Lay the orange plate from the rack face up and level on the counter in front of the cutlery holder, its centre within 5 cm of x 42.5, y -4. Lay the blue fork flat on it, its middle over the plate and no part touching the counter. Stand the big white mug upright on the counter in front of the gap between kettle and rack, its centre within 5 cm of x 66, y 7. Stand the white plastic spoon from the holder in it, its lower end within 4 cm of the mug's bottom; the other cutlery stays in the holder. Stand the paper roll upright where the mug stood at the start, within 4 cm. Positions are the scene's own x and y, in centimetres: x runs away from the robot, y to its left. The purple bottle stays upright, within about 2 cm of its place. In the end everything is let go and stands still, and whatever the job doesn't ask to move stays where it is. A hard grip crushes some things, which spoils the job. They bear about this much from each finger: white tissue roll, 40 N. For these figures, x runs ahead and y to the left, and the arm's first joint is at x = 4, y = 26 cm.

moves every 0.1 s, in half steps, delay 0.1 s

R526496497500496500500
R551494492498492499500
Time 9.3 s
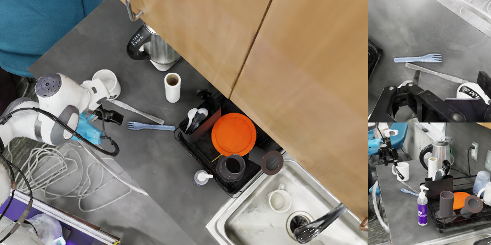C578 R438816317525597494406526522089e369710222

R596488483495474497494
R633484474492458494494
R664482461488442492486
R678482452487434489491
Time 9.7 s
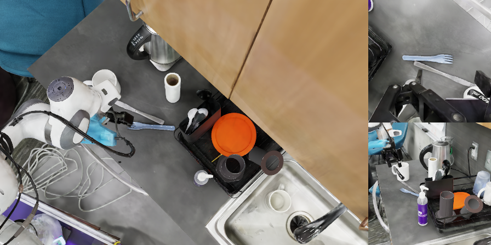C578 R449814314526596496404527510082e371710222

R684484444486428488482
R684486439486426488491
R685488442485426490482
R688492446483426489491
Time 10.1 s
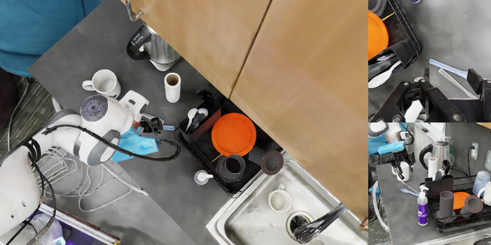C578 R475812304531595500408530476063e377710225

R690498463483426489482
R692504477485426490491
R697512495485426490490
R700518505485426490500
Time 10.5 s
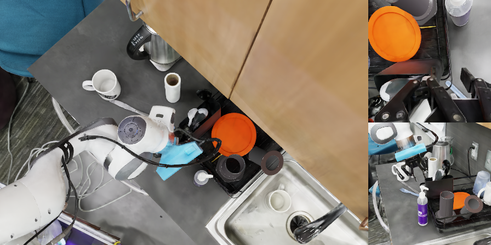C578 R501811296535594506424532443044e386712231

R686530516485432490500
R671538520487438489500
R624552519491458491500
R585560518494474495500
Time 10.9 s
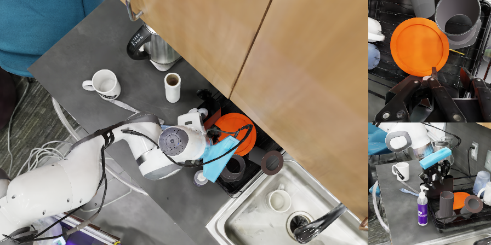C578 R525814296535593511448530420042e399717244

R548544515497486496500
R527524513501492498500
R516504512
R511494510
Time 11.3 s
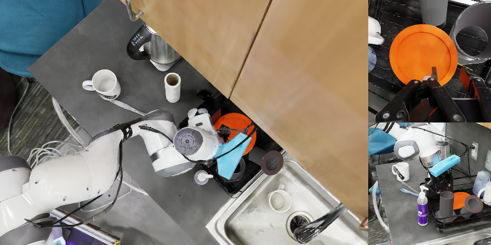C578 R532822297536593511454527415042e406722250

R510492507
R508496506
R506498505
R503500504
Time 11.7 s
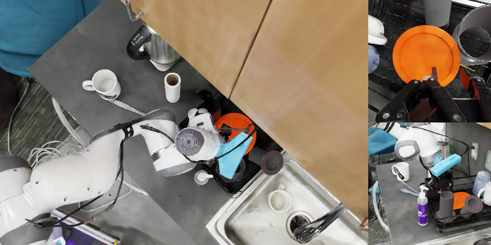C578 R533821297536593512455529415042e406722250

hold
hold
hold
hold
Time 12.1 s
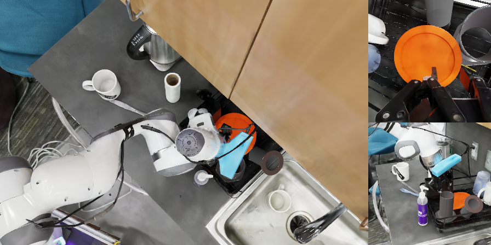C578 R533821298536592513456529415042e407723250

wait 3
R501520498500502500500
R502540496502506501500
R503566495504508502500
R502586492505510503500
R500586491505508503500
R500578491
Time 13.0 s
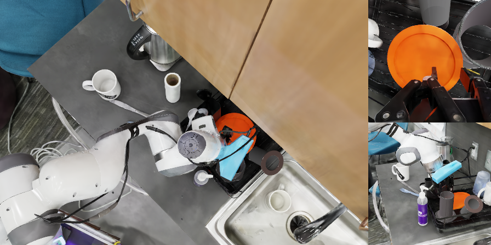C578 R534830298536592514452531418042e410725252

R497554492
R496534494
R493514496
R492504498
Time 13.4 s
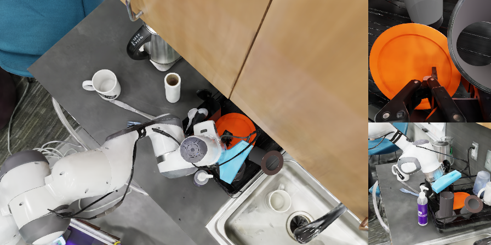C578 R535839296536592514451531419042e414728254

R491500500
R491498500
R491500500500498500460
R492502498500498500460
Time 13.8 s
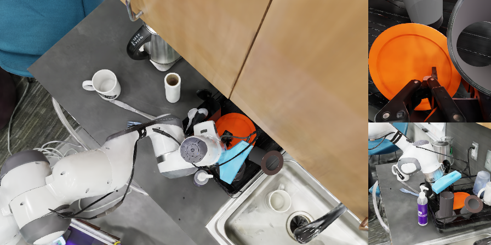C578 R535839297536592514451531419041e414729254

R492502498500500500460
R488506496499500502470
R488508496499500502480
R488508496499500502484
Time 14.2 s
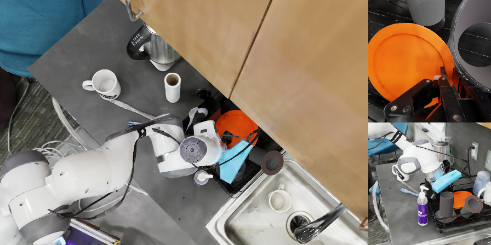C578 R536838297536592514451532419016e414728254

R490502497499500502484
R491494500499500502484
R495482502
R496470504
R500454509
R504440511
R502446510
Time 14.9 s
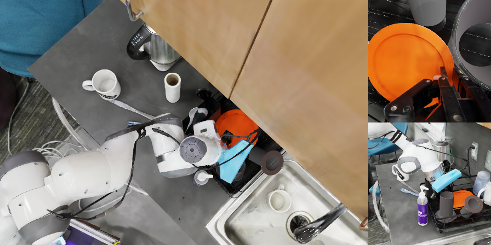C578 R536836297537592515452533419016e413728254

R500458504
R497474501
R496482498496502504490
R498486499496502504490
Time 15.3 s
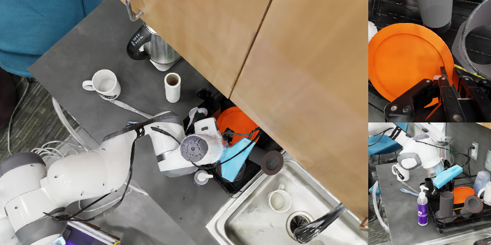C578 R536832299537592516452533419016e412727253

R498484499
R501484498
R502488496
R500492496
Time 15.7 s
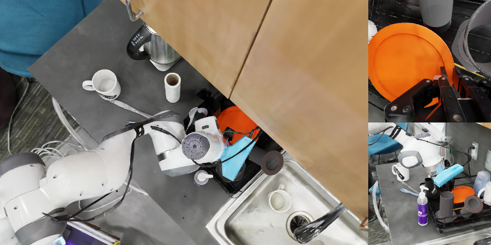C578 R536831299535592515452531418016e412727253

R499498497
hold
hold
hold
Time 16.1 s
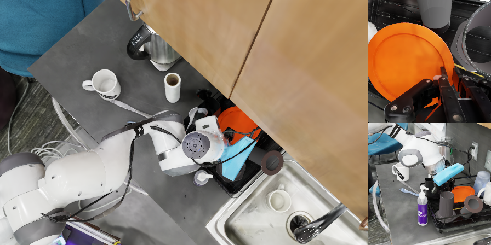C578 R536830298535593514451531419016e412726253

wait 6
R502486501
R502468501
R505436503
R506406505
R505372507501504503490
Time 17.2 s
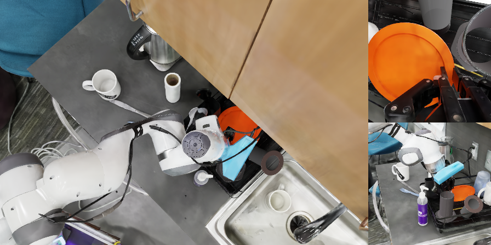C578 R537827298535593514451531418016e411726252

R504350506502506505490
R493348492503508508490
R482354478503508508490
R444390459503508508490
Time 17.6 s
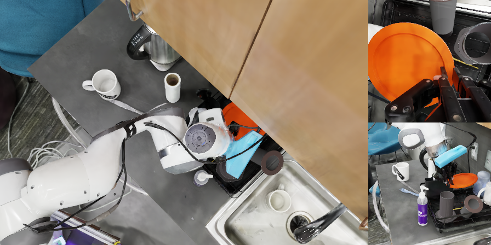C578 R536807298533593513448530420016e406722248

R410424447501508507490
R371460445503508508490
R341486446504508511490
R321502452504506511490
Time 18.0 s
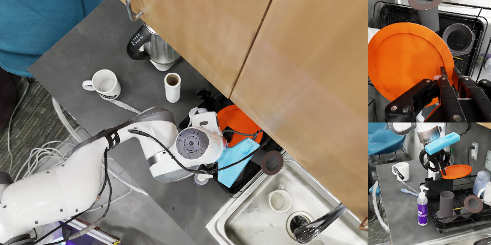C578 R527795290530595511443527423016e397716240

R312510452506506510490
R310518455507506508490
R309522457507506508490
R315530460506506505490
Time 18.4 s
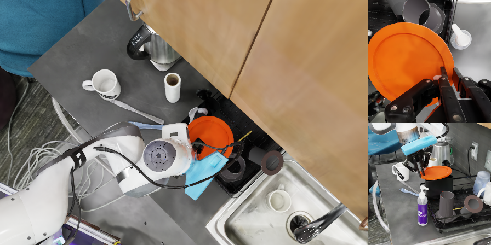C578 R504797283524596510437524426016e382711226

R319538460506508505490
R333556458507508504490
R349572454507508504490
R380598454506508501490
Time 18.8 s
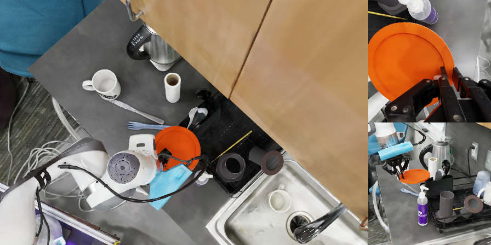C578 R479805277518598510433520429016e368711213

R409616457506510501490
R444634464507510499490
R474644467506510501490
R497642474504510500490
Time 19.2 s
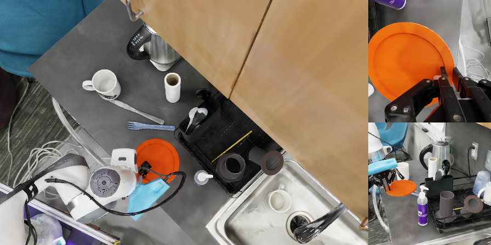C578 R463824271514598511429518432016e362712208

R513638478504510502490
R521618488503506499490
R523602498
R524576505
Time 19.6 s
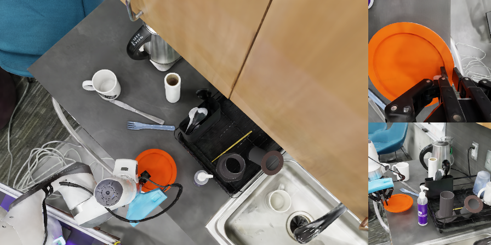C578 R461844267513599511425517436016e372711214

R524556505
R524536505
R523524503
R523510503503498495490
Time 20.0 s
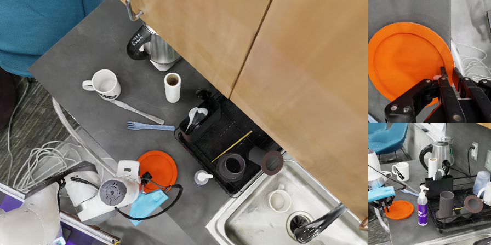C578 R461854267512599510424516436016e380710222

R523502503503498495490
R521498502
R521498502
R521498502
R521498502
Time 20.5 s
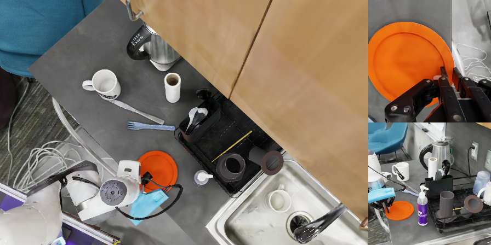C578 R461855267512599511425516436016e382710223

R519498503
R515498501
R510498503
R505498503
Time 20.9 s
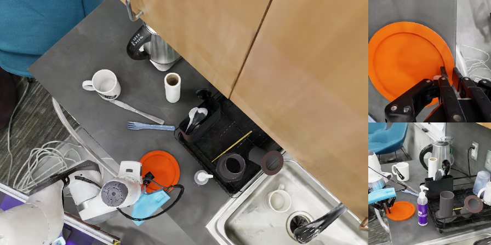C578 R464855267514598512425518436016e383711224

hold
hold
hold
hold
R497498501502500501517
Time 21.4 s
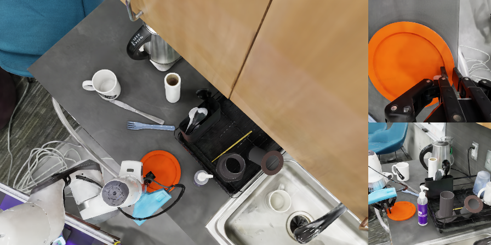C578 R464855267514598511426518436015e383711224

R497496501502500501517
R497474501502500501517
R497454501500500500509
R493440523496492498500
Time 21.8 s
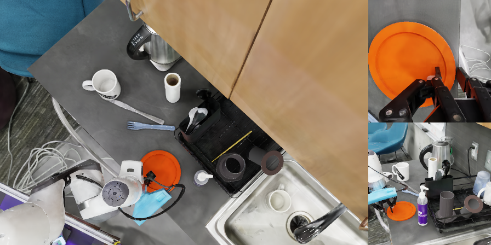C578 R465854268514598512426519436032e382711224

R490432542493484496500
R487442585484466492500
R484456617475452488500
R486470640468442484500
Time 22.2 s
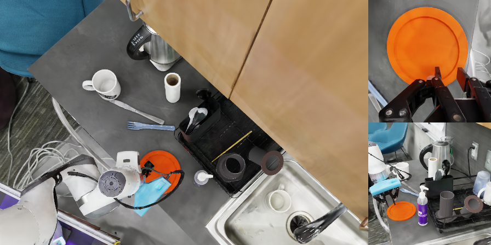C578 R464846276516598512435520426032e379710222

R489480653464436482500
R495482654462436481500
R500480649462436481500
R505480634465444480500
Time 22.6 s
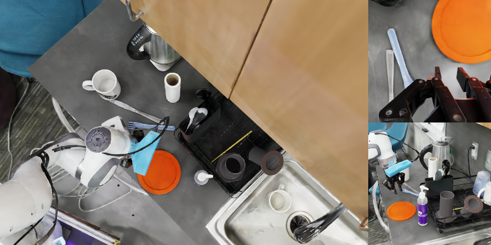C578 R461840300523597506466513407032e380710229

R508482620469450482500
R516502586477468488500
R522520555483482494500
R522524524487492496500
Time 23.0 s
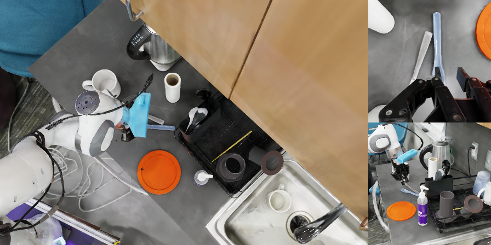C578 R460837319529596502490505401032e383712238

R518520504488498496500
R513510497491498496500
R507504495493500496500
R506500492493500496500
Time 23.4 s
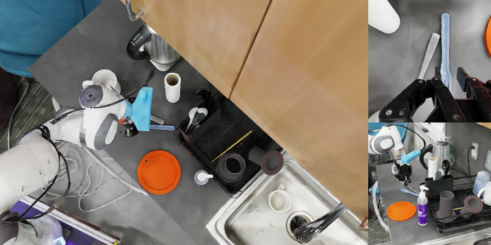C578 R462840321529596500492503400032e386713243

R506500492493500496500
R504502493495502497500
R503502495
R502502496
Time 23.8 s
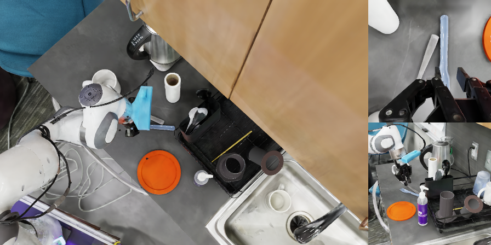C578 R462840321531595498494500400032e386713243

hold
hold
hold
hold
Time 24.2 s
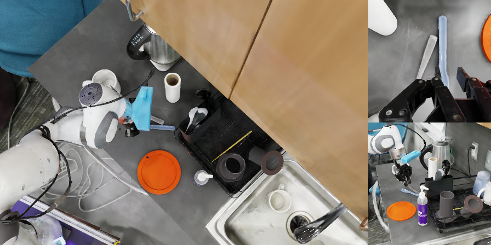C578 R463840320531595497492500400032e386713243

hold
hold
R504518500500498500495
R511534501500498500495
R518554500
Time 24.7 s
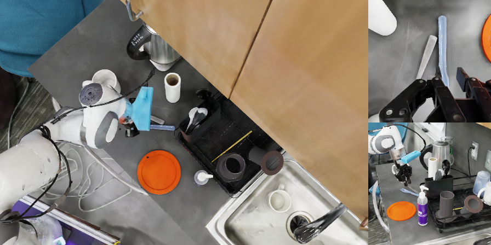C578 R463841320531595497492499400029e387713244

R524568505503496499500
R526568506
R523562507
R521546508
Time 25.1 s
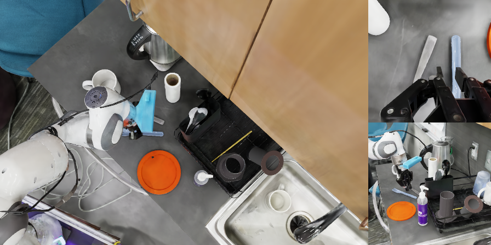C578 R465849319531595496493498400027e390716248

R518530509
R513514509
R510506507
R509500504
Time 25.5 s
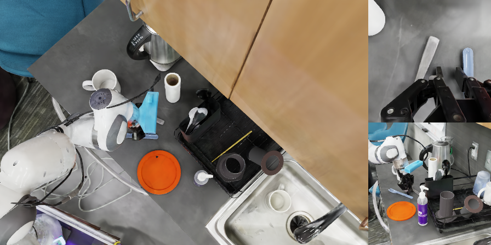C578 R466854320530595496493498400027e393718252

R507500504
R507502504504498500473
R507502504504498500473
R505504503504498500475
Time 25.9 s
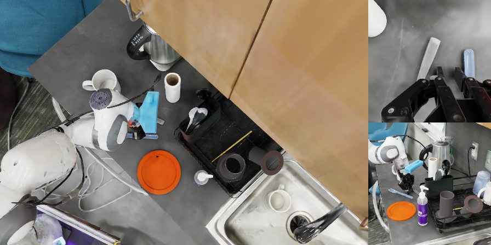C578 R467854320531595497493499400020e394718252

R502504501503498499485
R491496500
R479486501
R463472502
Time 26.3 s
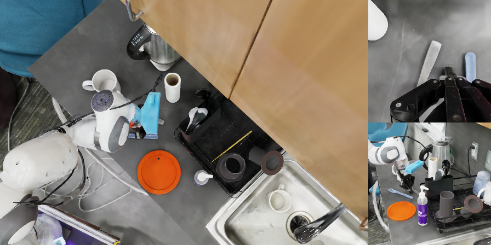C578 R468854320531595498493500400000e394718252

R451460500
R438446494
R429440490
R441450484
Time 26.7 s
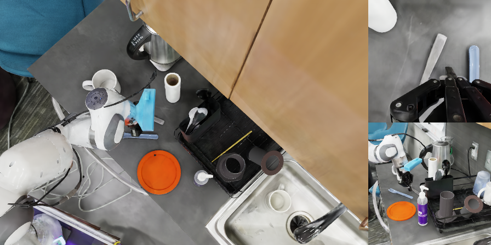C578 R464851323532595500496501400000e392717250

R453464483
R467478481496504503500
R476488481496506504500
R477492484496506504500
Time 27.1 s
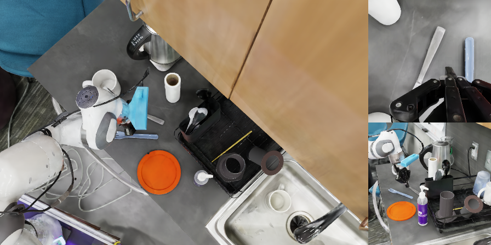C578 R460847323532595500496501400000e388714246

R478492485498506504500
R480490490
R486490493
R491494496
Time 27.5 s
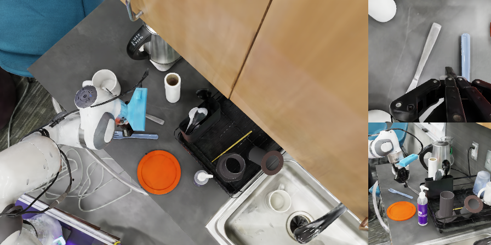C578 R458846321531595498494500400000e387714245

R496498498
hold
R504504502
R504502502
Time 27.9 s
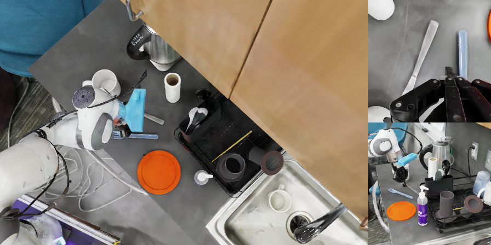C578 R457845320531595498494500400000e386713244

R504502502
R504502502
R504502502
R504502502
R504502502
R504502502
R505500480500498504540
R504500460499498511540
R509512446499496515538
R511520441500492518528
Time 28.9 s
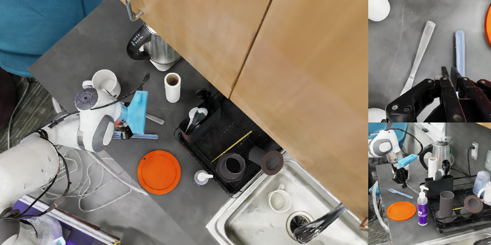C578 R457846318528596498492500400017e386713244

R511534454502492514518
R512544470502492510509
R510542489503492504500
R508538497502492501500
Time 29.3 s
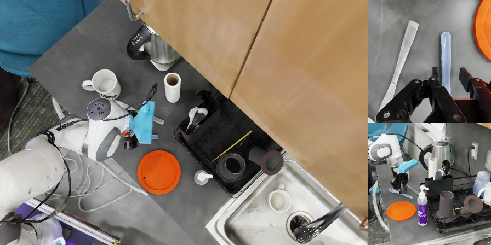C578 R459850311521598497492499400040e388714243

R507526504502494501500
R508514502503494499500
R510508503503494499460
R510504503503494499460
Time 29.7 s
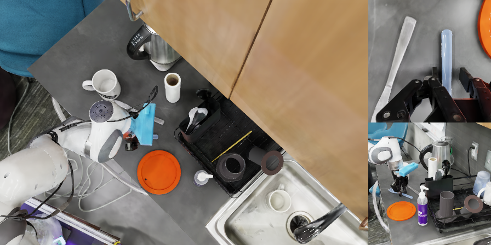C578 R459854311520598497493499400039e390715245

R510504503503494499462
R510504503503494499473
R508504502503494499483
R504506500500496500486
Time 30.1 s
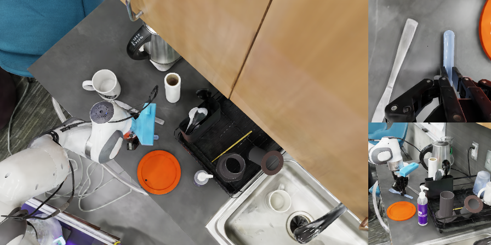C578 R460854311521598499494500400015e390715246

R500498500500498500486
R497490501499500502486
R497478501
R497466501
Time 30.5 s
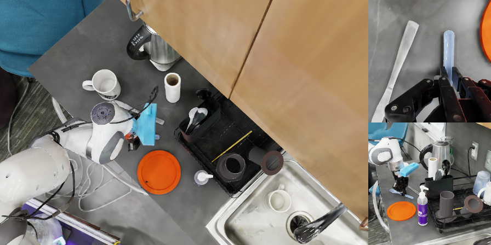C578 R460854311521598499495500400015e390715245

R496450500
R496438498
R495446497
R493458496
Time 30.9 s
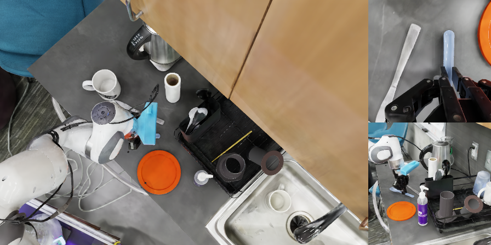C578 R461850312521598500495501400015e389714244

R490472497
R488480496
R488484496
R492484498
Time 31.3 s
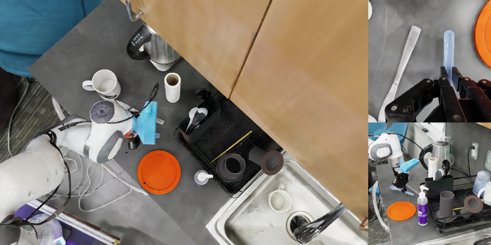C578 R461848311521598500495501400015e387713242

R496488500
R497492501
hold
hold
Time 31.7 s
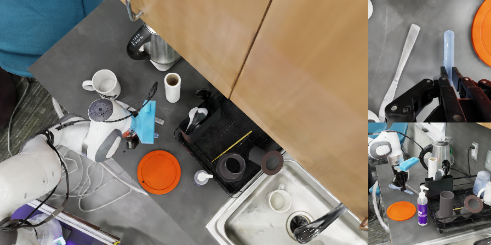C578 R460846311520598499495500400015e386713241

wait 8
R509504478
R516502454
R538502423
R555500398
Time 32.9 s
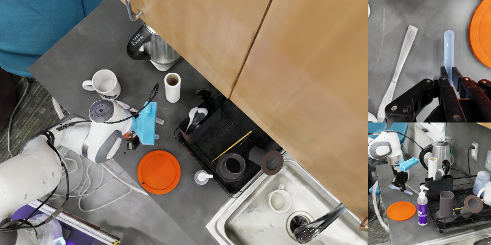C578 R461846309520598498494499400015e386713240

R579496376
R592492367504494497490
R591494375506494496490
R581498386506494496490
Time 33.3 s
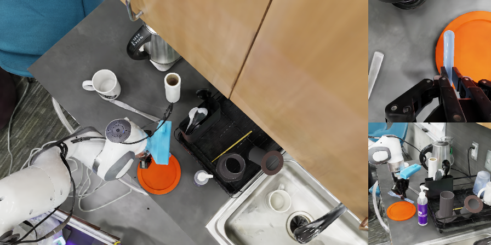C578 R473846292519598496492498400015e388712237

R554516422506494496490
R533532452504492497490
R515542478504492497490
R506544492504492497490
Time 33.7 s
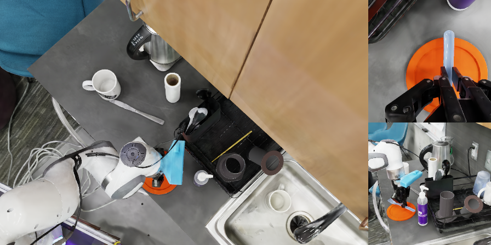C578 R482848279520598497493499400015e390713235

R504532496502494496490
R504520496502494496490
R504508496502496496490
R506502496502496496490
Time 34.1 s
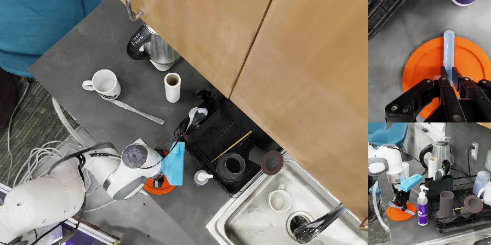C578 R482852279519598497493499400015e393714238

R506502496502496496490
R506502496502496496490
R504502496502496496490
R503504495
R500502496
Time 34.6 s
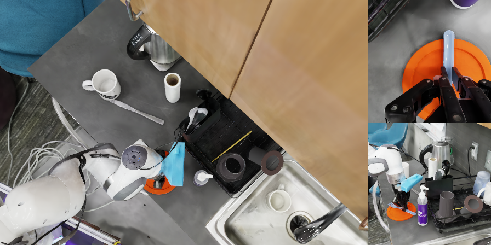C578 R483852279520598499494500400015e393714238

hold
hold
hold
hold
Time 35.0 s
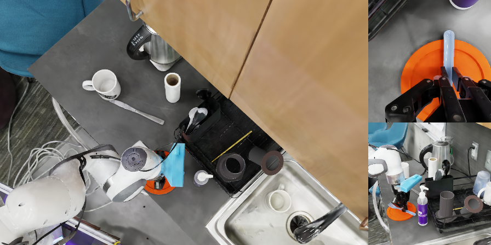C578 R483852278521598499495500400015e393714238

R497498501500498500520
R498498499500498500520
R496474503500500500520
R496452504500500500512
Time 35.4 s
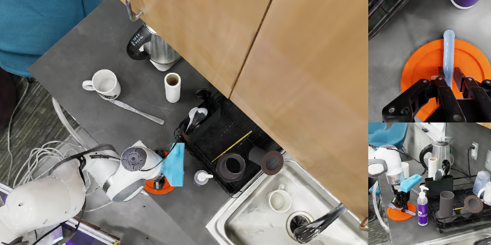C578 R482852279521598499496500400028e393714237

R473436531502506505500
R448426555501510512500
R417426591503518517500
R396430620506524523500
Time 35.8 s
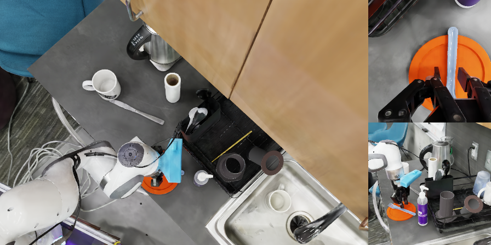C578 R479846283519598499495500400035e389712235

R383436636507528526500
R381442642506530528500
R382440640505532529500
R384440639505532529500
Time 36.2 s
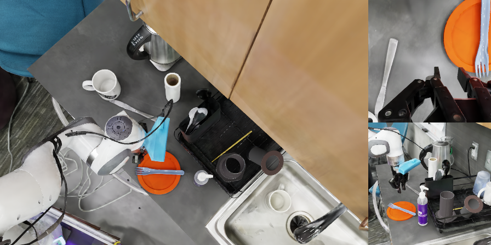C578 R463838302509600501486503401035e383711234

R384434639505532529500
R384430639505532529500
R384428639505532531500
R386428640503530530500
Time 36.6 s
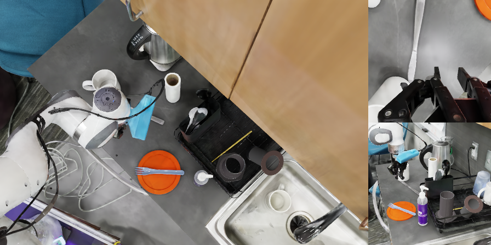C578 R446830322497600505473504404035e381711236

R395438631503528530505
R406448623502526528505
R427472598500520522500
R444492577497514514500
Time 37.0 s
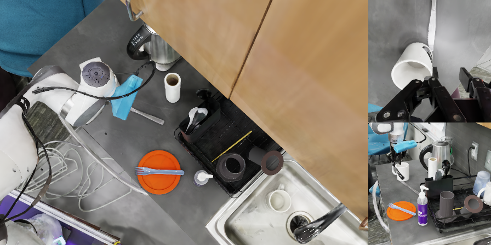C578 R431821339486599509462504408040e380711239

R464502551496510512500
R474502534497508510500
R482498522497506510500
R487494518498506508500
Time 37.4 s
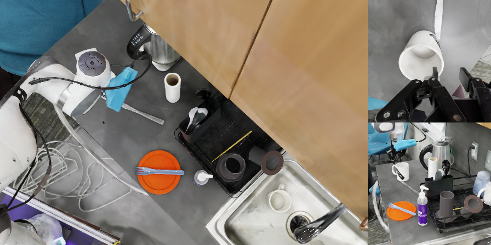C578 R427821345484598509460502408040e381712242

R487492518498506508500
R486492515498506508500
R488494514499504506500
R493496510
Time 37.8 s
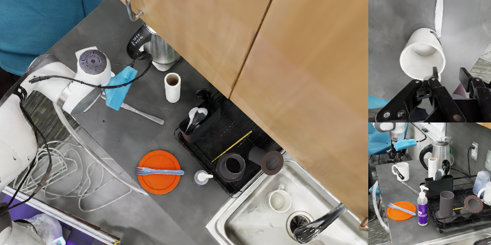C578 R426821346482598509458501409040e381712243

R498500504
hold
hold
hold
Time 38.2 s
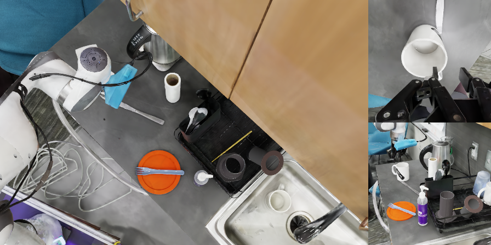C578 R425821347481598509457500410040e382713244

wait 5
R498520499
R496542500
R496570500
R497594501
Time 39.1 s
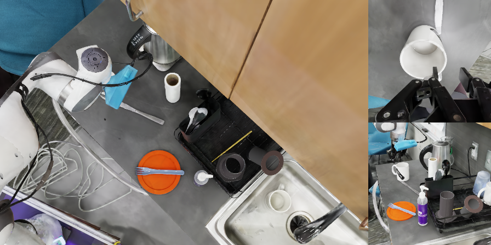C578 R425822347480598508457499410040e382713245

R501594503
R501584503
R503554504
R503530504
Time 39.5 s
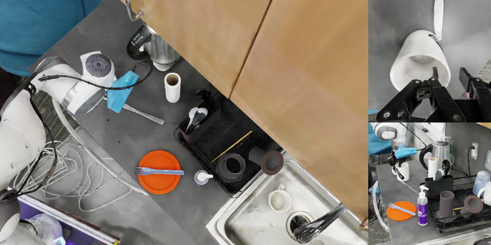C578 R424835347480598507456498410040e385715250

R503514504504496497460
R503508504504496496460
R503506504506496496462
R504506502506496496473
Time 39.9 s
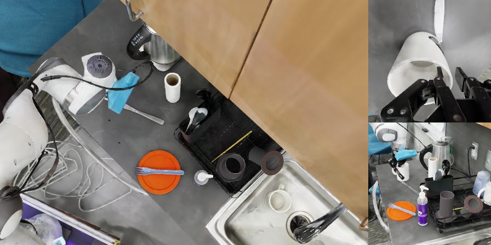C578 R424837347480598507456497410022e385715251

R504506502504496497483
R503508499504496497492
R501498498504498497492
R501490498504498497492
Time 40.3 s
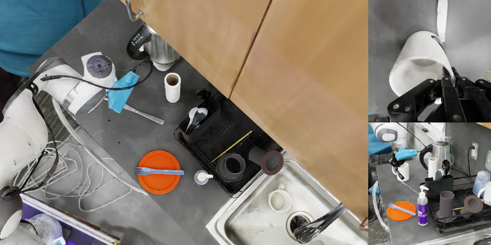C578 R425837347481598508457499410008e385715251

R500474496
R500458496
R500458496
R498458495
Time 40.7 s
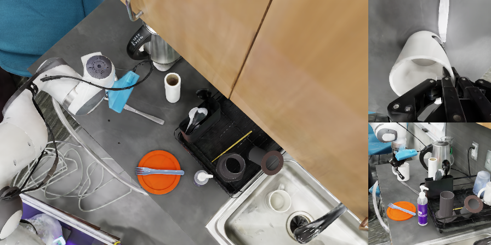C578 R425836348481598509457500410008e385715251

R498464495
R497470492
R497472492
R497474492
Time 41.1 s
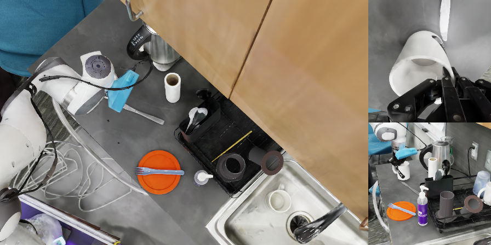C578 R425834348481598510457501410008e385715250

R497474492
R500480496
R502490496
R504500497
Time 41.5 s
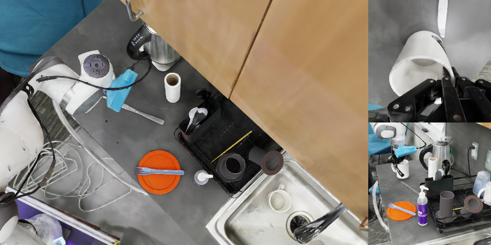C578 R424831347481598510458501409008e384714248

R504506497
R504508497
R504506500
R504504502
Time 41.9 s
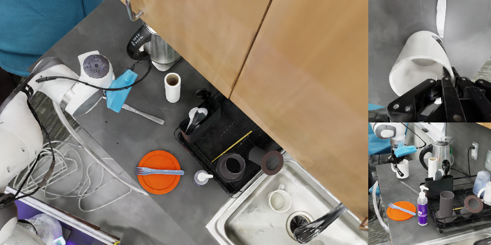C578 R424831347481598509458501409008e383714248

R503502504
R502502505
R502502505
R502502505
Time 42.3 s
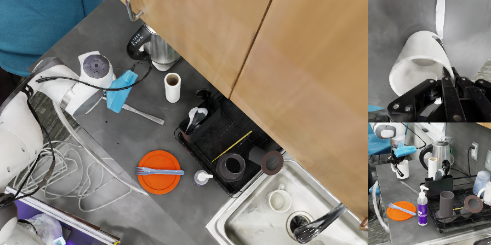C578 R424831346481598509458500409008e383714248

R500502504
R521502508500528500493
R541500511500556500493
R563500513500584500493
R575500515503600499493
R580500515503608499493
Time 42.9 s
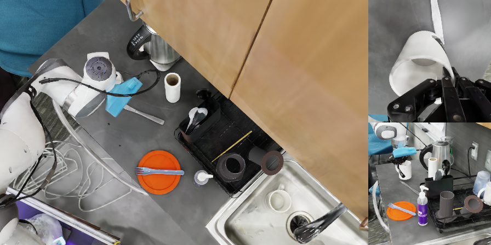C578 R430831347485598512434499425008e384714248

R581502513504612500493
R580504510504614502493
R581504509503614499493
R582504510501614498493
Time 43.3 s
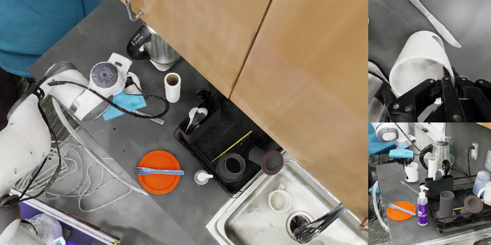C578 R442831349494598519404499472008e385715249

R582502514501614498493
R581502520503614499493
R582502527503614499493
R575516528503594499493
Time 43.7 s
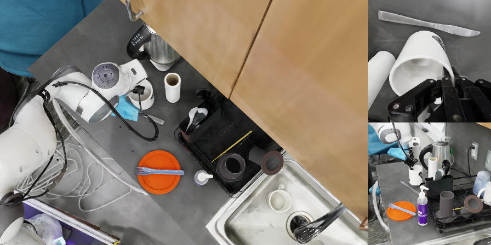C578 R453831349506598519405500530008e387716251

R567530527501574498493
R549538522501544498493
R536540518501524498493
R524528514501510498493
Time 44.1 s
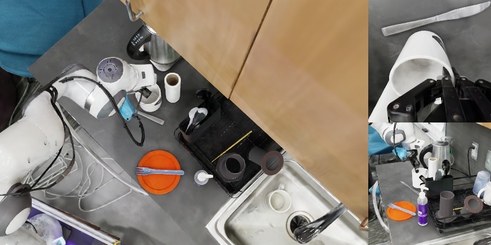C578 R461834351512598516422499562008e390718256

R515516510
R511504510
R510500507
R508500506
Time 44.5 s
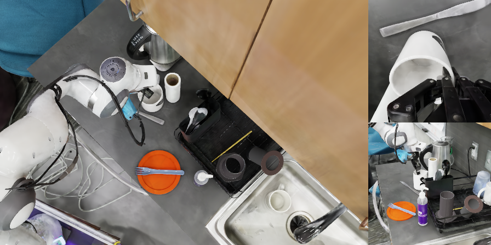C578 R463836352512598515424500565008e391720258

R506502505
R506502505
R504502504
R504502502
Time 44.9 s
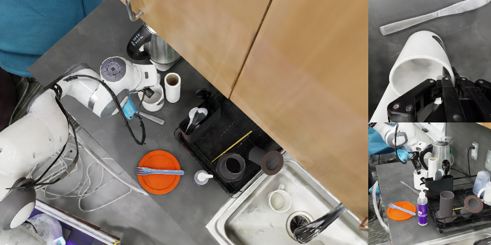C578 R463836353513598516424500565008e391720259

hold
hold
hold
hold
R498498499500500500527
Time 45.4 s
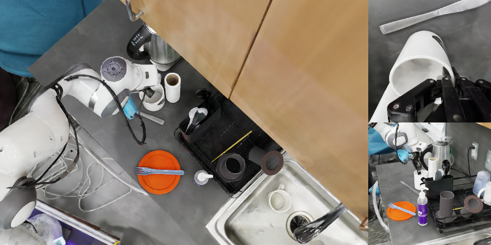C578 R464837353513598516424500565008e391720259

R498496499500500500527
R498476499500500500526
R496458496500500500516
R490436488498502499507
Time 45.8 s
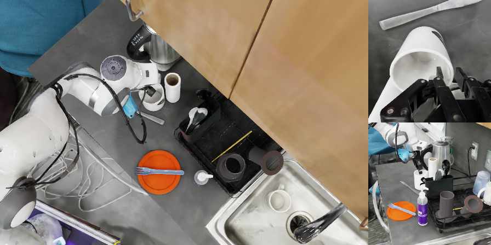C578 R465834354514597517424500565031e391720258

R484418483498506499500
R502402461501514498511
R520394441504522496511
R551388429507530490527
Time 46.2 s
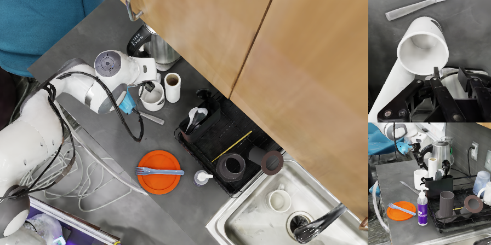C578 R466821355518596520426500568041e389717253

R568388426508534488518
R570404445507532490535
R567418464508528493525
R556452485504518497523
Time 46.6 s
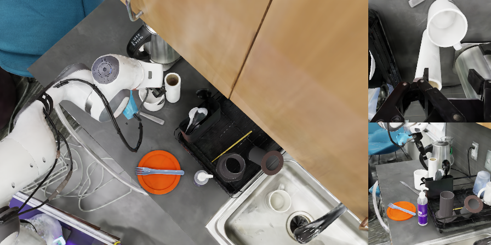C578 R478803348529593523438500578070e386714245

R546482496497510501514
R528506498494506504506
R516518499494504504500
R505522498493502505500
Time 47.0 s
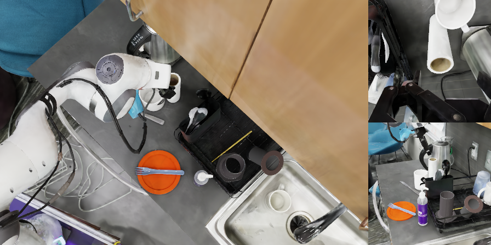C578 R485796348533591524442499582088e387714244

R500522496493502505500
R499518493495502506500
R499518493496502504500
R498514495
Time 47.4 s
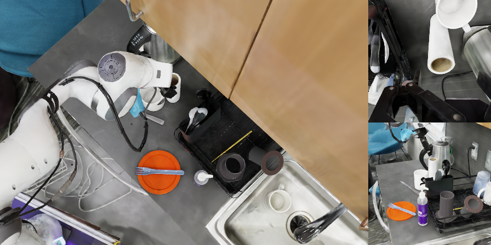C578 R486797348532592523443500582088e388714246

R496510498
R496506500
R496502503
hold
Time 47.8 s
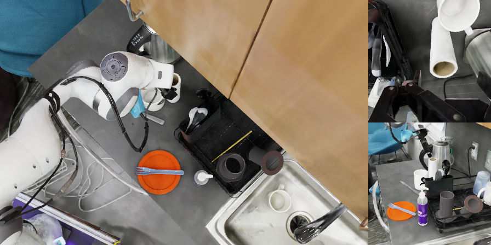C578 R486799347531593521443500582088e388714246

hold
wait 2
R505520503
R513540504
R520564510
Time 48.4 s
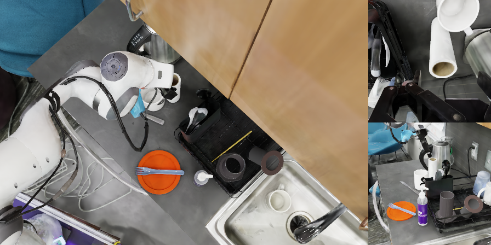C578 R486800347531593521444500583088e389715247

R528578516
R529574519
R526564520
R519538516502494496460
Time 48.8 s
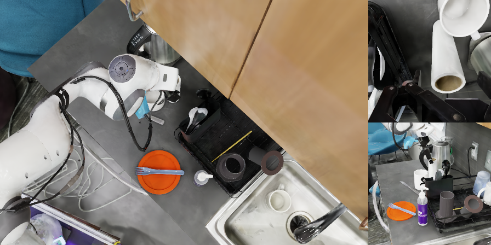C578 R488810348530593519445500584088e391717252

R513516513502494496460
R511502510504492497460
R509494509504492497467
R508494506504494497477
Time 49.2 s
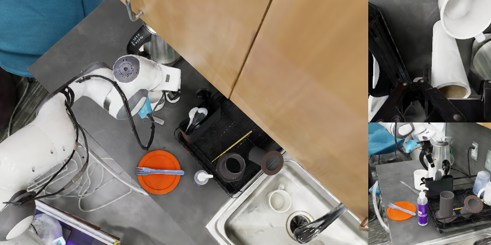C578 R490814349530594519445500584060e393719255

R506496505502494496487
R504492504502494496490
R503486504502496496491
R502474501501498498491
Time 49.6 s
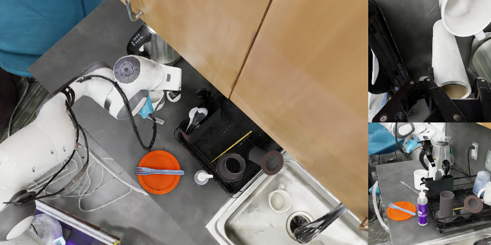C578 R490813350530593520444500583051e393719255

R500462500
R499466497
R495476493
R492484489
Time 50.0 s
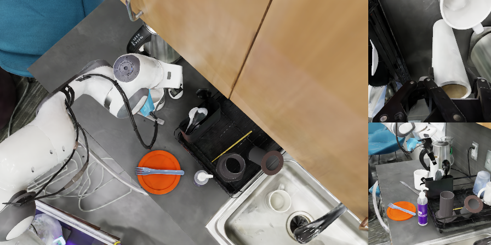C578 R492810351532592522443500582051e393719254

R490490488
R490492488
R490492488
R490492488
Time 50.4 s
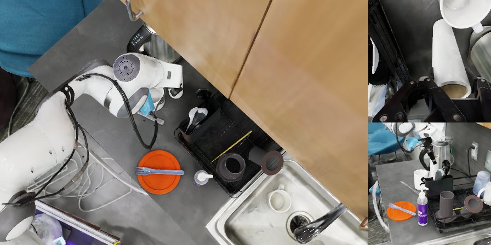C578 R491810351531592522443500582051e393718254

R493492492
R495496493
R497500496
R499504497
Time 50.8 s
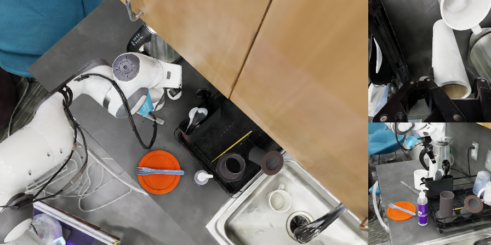C578 R491808350530593521443500582051e392718253

R498504499
R498504499
R498504499
hold
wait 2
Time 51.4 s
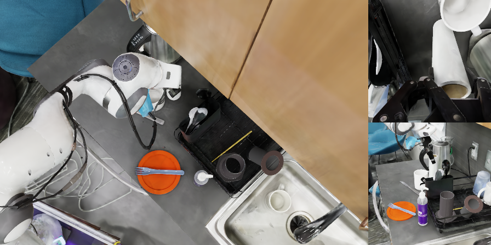C578 R490809350530593521443500582051e392718253

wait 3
R511484492
R520468483
R524440469
R526416457
R515388443
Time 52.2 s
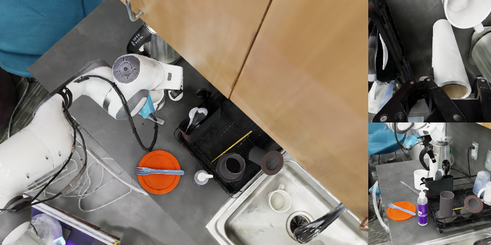C578 R492805348531593521443500582051e391717251

R504368433
R477360429
R454358426
R415376442
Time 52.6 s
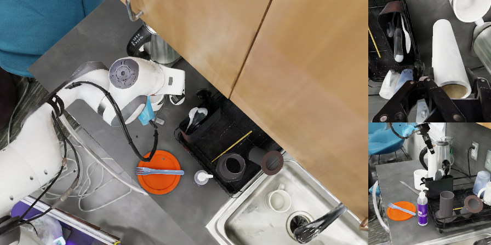C578 R493787339531593521443500582051e387713241

R385396457
R351434489
R334462511
R331496535
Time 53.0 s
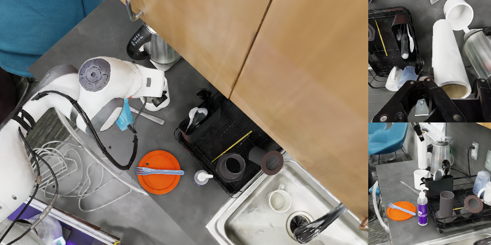C578 R478771333531593522442501581051e379710229

R335518545
R349544552
R361562556
R379584559
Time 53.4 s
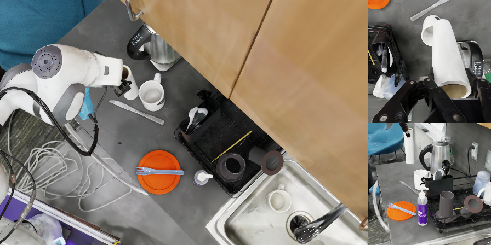C578 R453773341530593521441501581051e373710223

R394598561503506499490
R410616560505506498490
R423628560505506498490
R442628554504504500490
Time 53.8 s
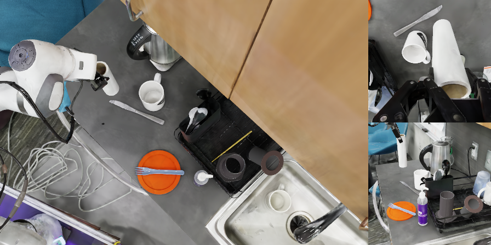C578 R435787349530593521441501581051e372710225

R456624548
R475606537
R488590528503506499490
R496566522503506499490
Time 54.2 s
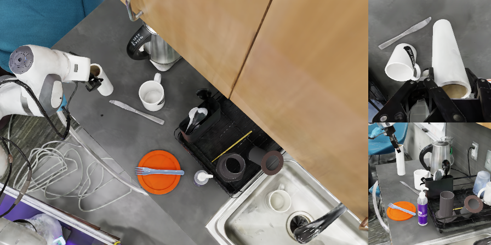C578 R428805353530593521441501581051e373710232

R500546518504506500490
R503526517504506500490
R504512515504504500490
R505504513504504500490
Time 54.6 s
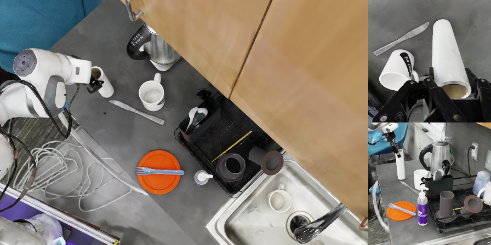C578 R427813354531593520441502581051e375710235

R505500513504504500490
R505500512504504500490
R505500512504506502490
R506502510
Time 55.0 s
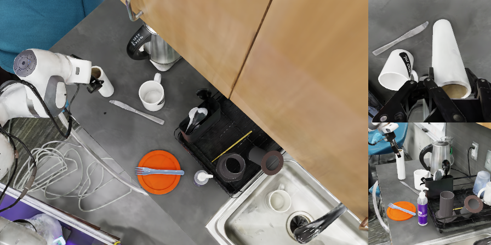C578 R427813355531593521442501581051e375710236

R505502509
R503502508
R503500508
R501498507
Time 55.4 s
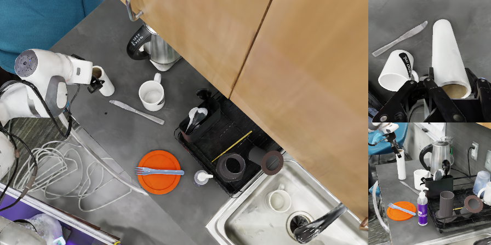C578 R428813355531593521443500582051e375711236

R502496505
hold
hold
hold
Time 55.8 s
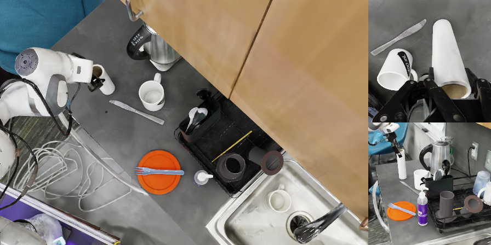C578 R428813356531593522443500582051e375711237

R497500496
R497500496
R497500496
R497500496
R497500496
R497500496
R497500496
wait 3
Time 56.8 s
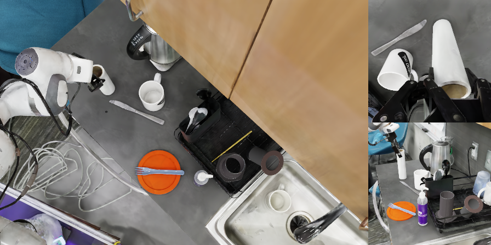C578 R428813356531593521443500582051e375711237

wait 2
R500498500500498500533
R498496499501498498533
R492472494501498498533
R485448486500498500523
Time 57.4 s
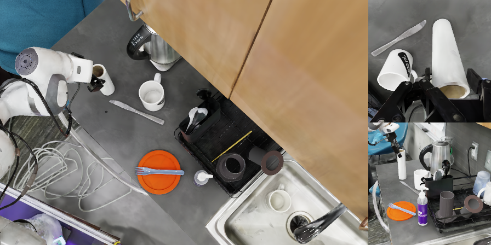C578 R428813356531593521444500583066e375711236

R493426474499500497513
R503412466
R559424453494504490500
R610444445489508486500
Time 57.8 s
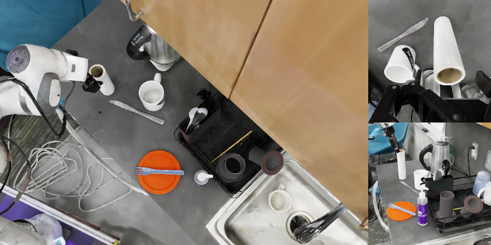C578 R428803353532593521445500583084e373710232

R659470436487512482487
R690488431484514479487
R698502429481516475472
R697512430481516475483
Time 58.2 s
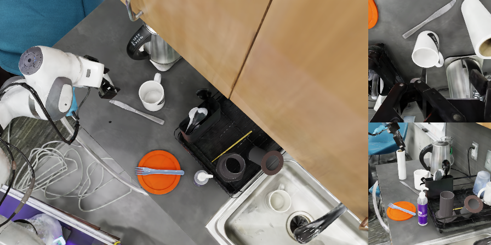C578 R447796343540591513451508587071e373710229

R697514437481514475468
R696514438481516475478
R684512448483514476469
R673512456485514477479
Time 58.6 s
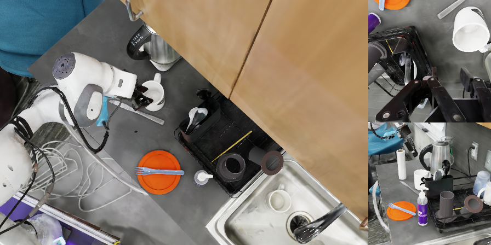C578 R475797331550587501461521590040e378711234

R640520474488510483480
R612526486493506488486
R574524499497502492500
R547518508499498493500
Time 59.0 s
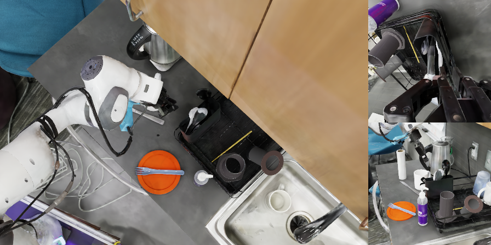C578 R493798325555583493468528590018e385712240

R530512511501496494500
R522508509501496494500
R519506507501496494500
R519508507501496494500
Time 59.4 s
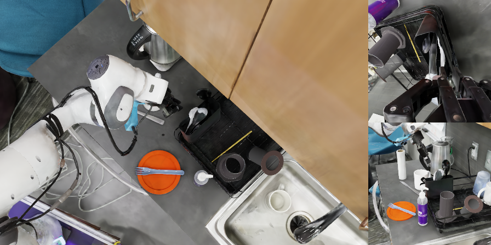C578 R495799325555583493468529590018e387713242

R517508506
R512508504
R506504501
hold
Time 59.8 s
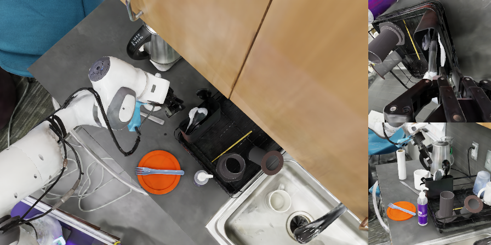C578 R498800326557582494467530590018e388713242

hold
hold
hold
hold
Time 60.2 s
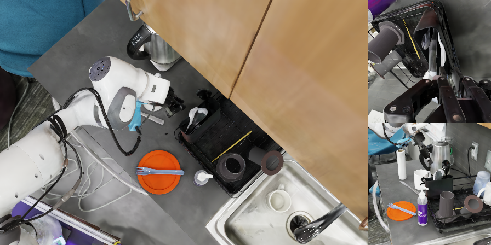C578 R498800326557582494468529590018e388714243

hold
R505518498
R513534495
R525558495
R535576493
R538578492
R537572494
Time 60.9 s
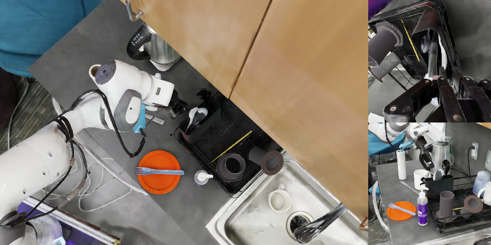C578 R501807325558582494468530590018e391715245

R529552496
R523536498
R517518502
R512506504
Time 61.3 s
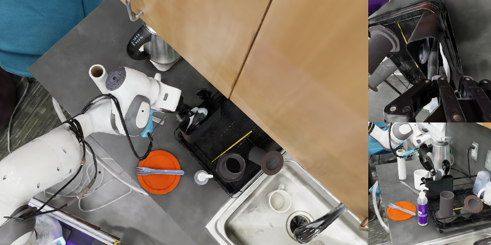C578 R505815324557582494468529590018e395717249

R507502504
R505500503
R506502501500500500482
R506504501500500500482
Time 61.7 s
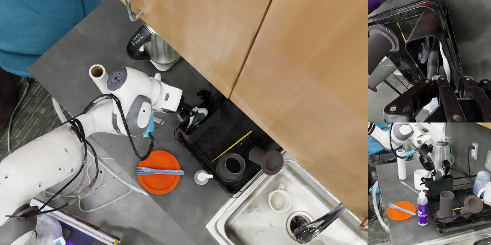C578 R506815325557582494468529590017e395717249

R506504501500500500484
R504504502500500500492
R504494506500500500492
R505482509500500500492
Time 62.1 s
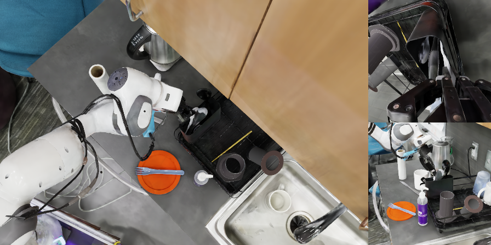C578 R506815324557582494468529590008e395717249

R505462513
R505444513
R501420512500500500492
R494404508
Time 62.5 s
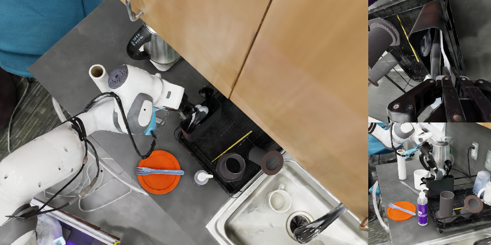C578 R509811326559581495469529591008e395717249

R487384500503498499493
R479374492506498496493
R474378485506498496493
R468388480505500498493
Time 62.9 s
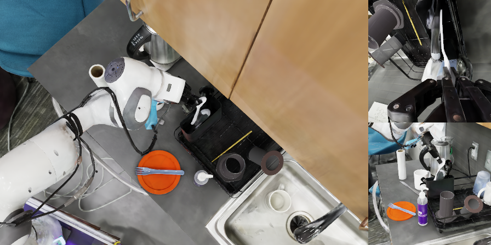C578 R511795328563578498470526592008e393716246

R467426481
R468460484
R470488488496498507493
R471502490496498509493
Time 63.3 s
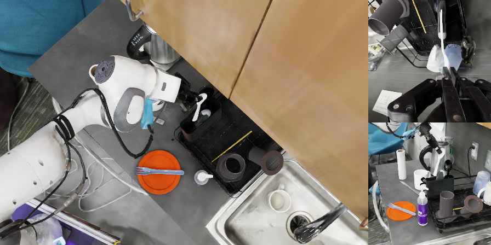C578 R511783327566575501471524593008e389713242

R471504490496498509493
R471504490496498509493
R475502492496498507493
R479500492
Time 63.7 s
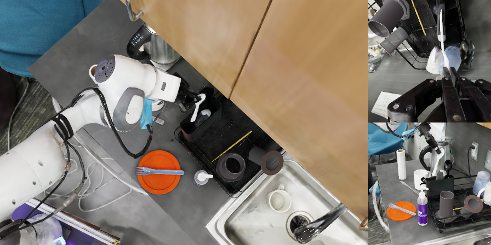C578 R509784327564577500471525592008e388713241

R486498493
R492500494
R497500496
hold
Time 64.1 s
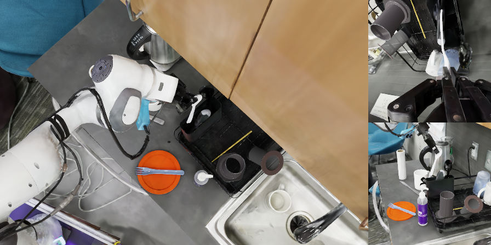C578 R507783326563578500470525592008e387713240

hold
R504500502
R504500502
R504500502
R504500502
R504500502
R504500502
R504500502
R490498520503496504493
R474496539505494507493
R458504571512488512493
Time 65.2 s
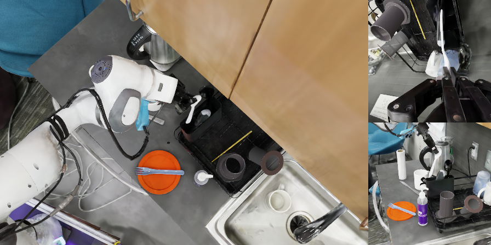C578 R506784326562578500469524592008e387713240

R449510598514484516493
R436524616519480520493
R431538626520478523493
R414556602522478524493
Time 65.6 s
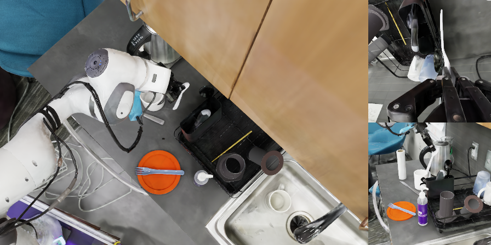C578 R496786339554584510461514591008e386713241

R400568576523478525493
R413592540519482520493
R428614511514486516493
R453624495508490506493
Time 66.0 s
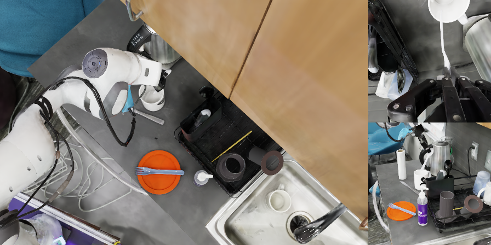C578 R482797350540588524451499587008e387714244

R472630493505494503493
R488614496
R500600500
R508572502
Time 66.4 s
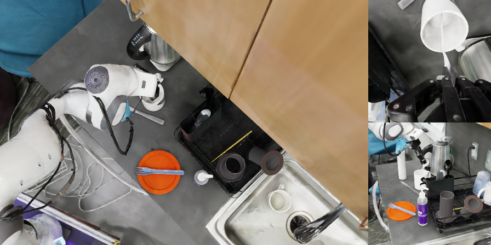C578 R476815349536589527448496585008e388714246

R511552501
R513528502503502495493
R511512501503504495493
R511504501504504496493
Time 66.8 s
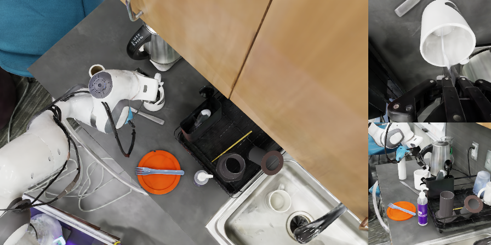C578 R476823349536589527447496585008e391716249

R508500502
R508502502
R506502501
R507504499
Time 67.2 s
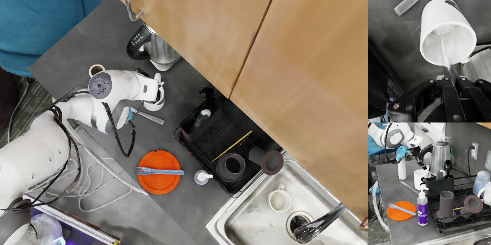C578 R477823350537589528448495585008e391716249

R504504500
hold
hold
hold
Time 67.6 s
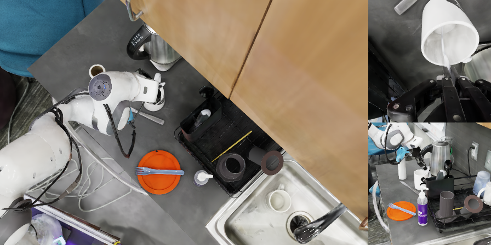C578 R478823349538588528448495586008e391716250

hold
hold
R500496500498500499529
R498496499498500499529
R490478493499500502528
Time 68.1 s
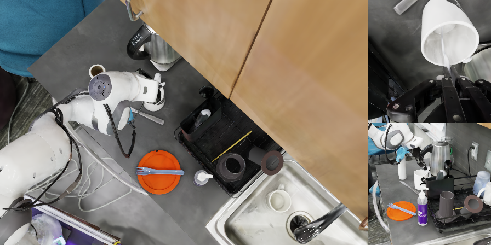C578 R478824350538588528448495586013e391716250

R484458488499500502518
R466434474499500502511
R447418458
R424422438496500503510
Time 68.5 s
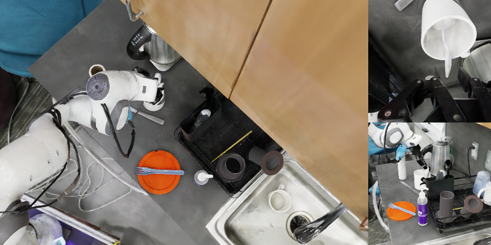C578 R477819349539587529448495586037e389715247

R409432422496498504508
R409448422496498504510
R417460428497500505500
R439474447
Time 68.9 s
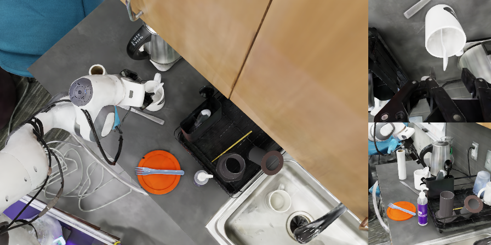C578 R469809342539587529448495585048e381711237

R458486463
R470496479
R478500487496500504500
R480500490
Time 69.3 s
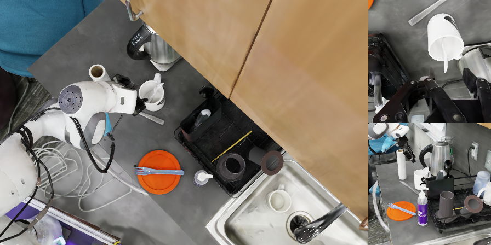C578 R465807338539587529448495585050e377710230

R482498491
R486496493
R489496495
R496498496
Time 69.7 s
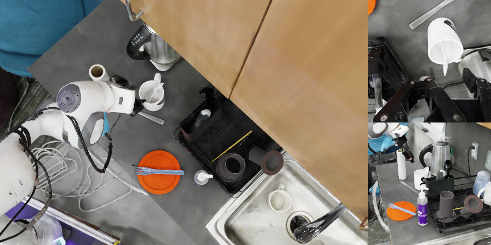C578 R463807337538588528448496586050e376710230

hold
hold
hold
R504500500
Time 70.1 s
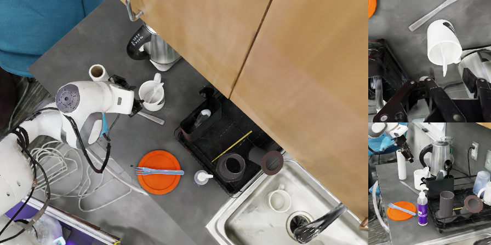C578 R462807336538589527449495586050e375710229

R504500500
hold
hold
hold
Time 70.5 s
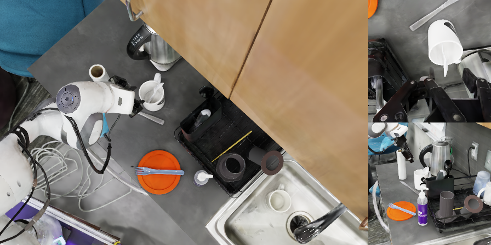C578 R462807336538589527448496585050e375710229

hold
hold
hold
hold
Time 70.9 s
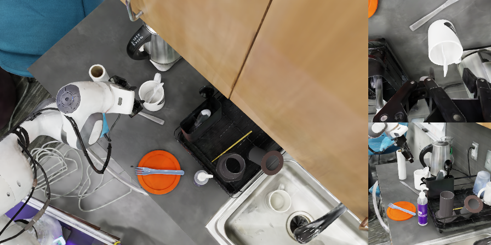C578 R462807336538589527448496585050e375710229

hold
hold
hold
hold
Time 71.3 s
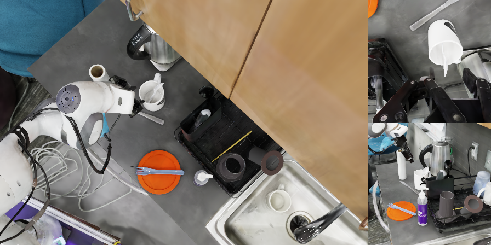C578 R462807336538589527448496585050e375710229

hold
hold
hold
hold
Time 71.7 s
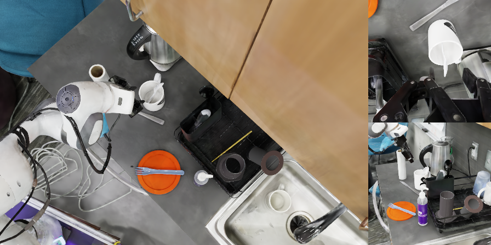C578 R462807336538589527448496585050e375710229

done
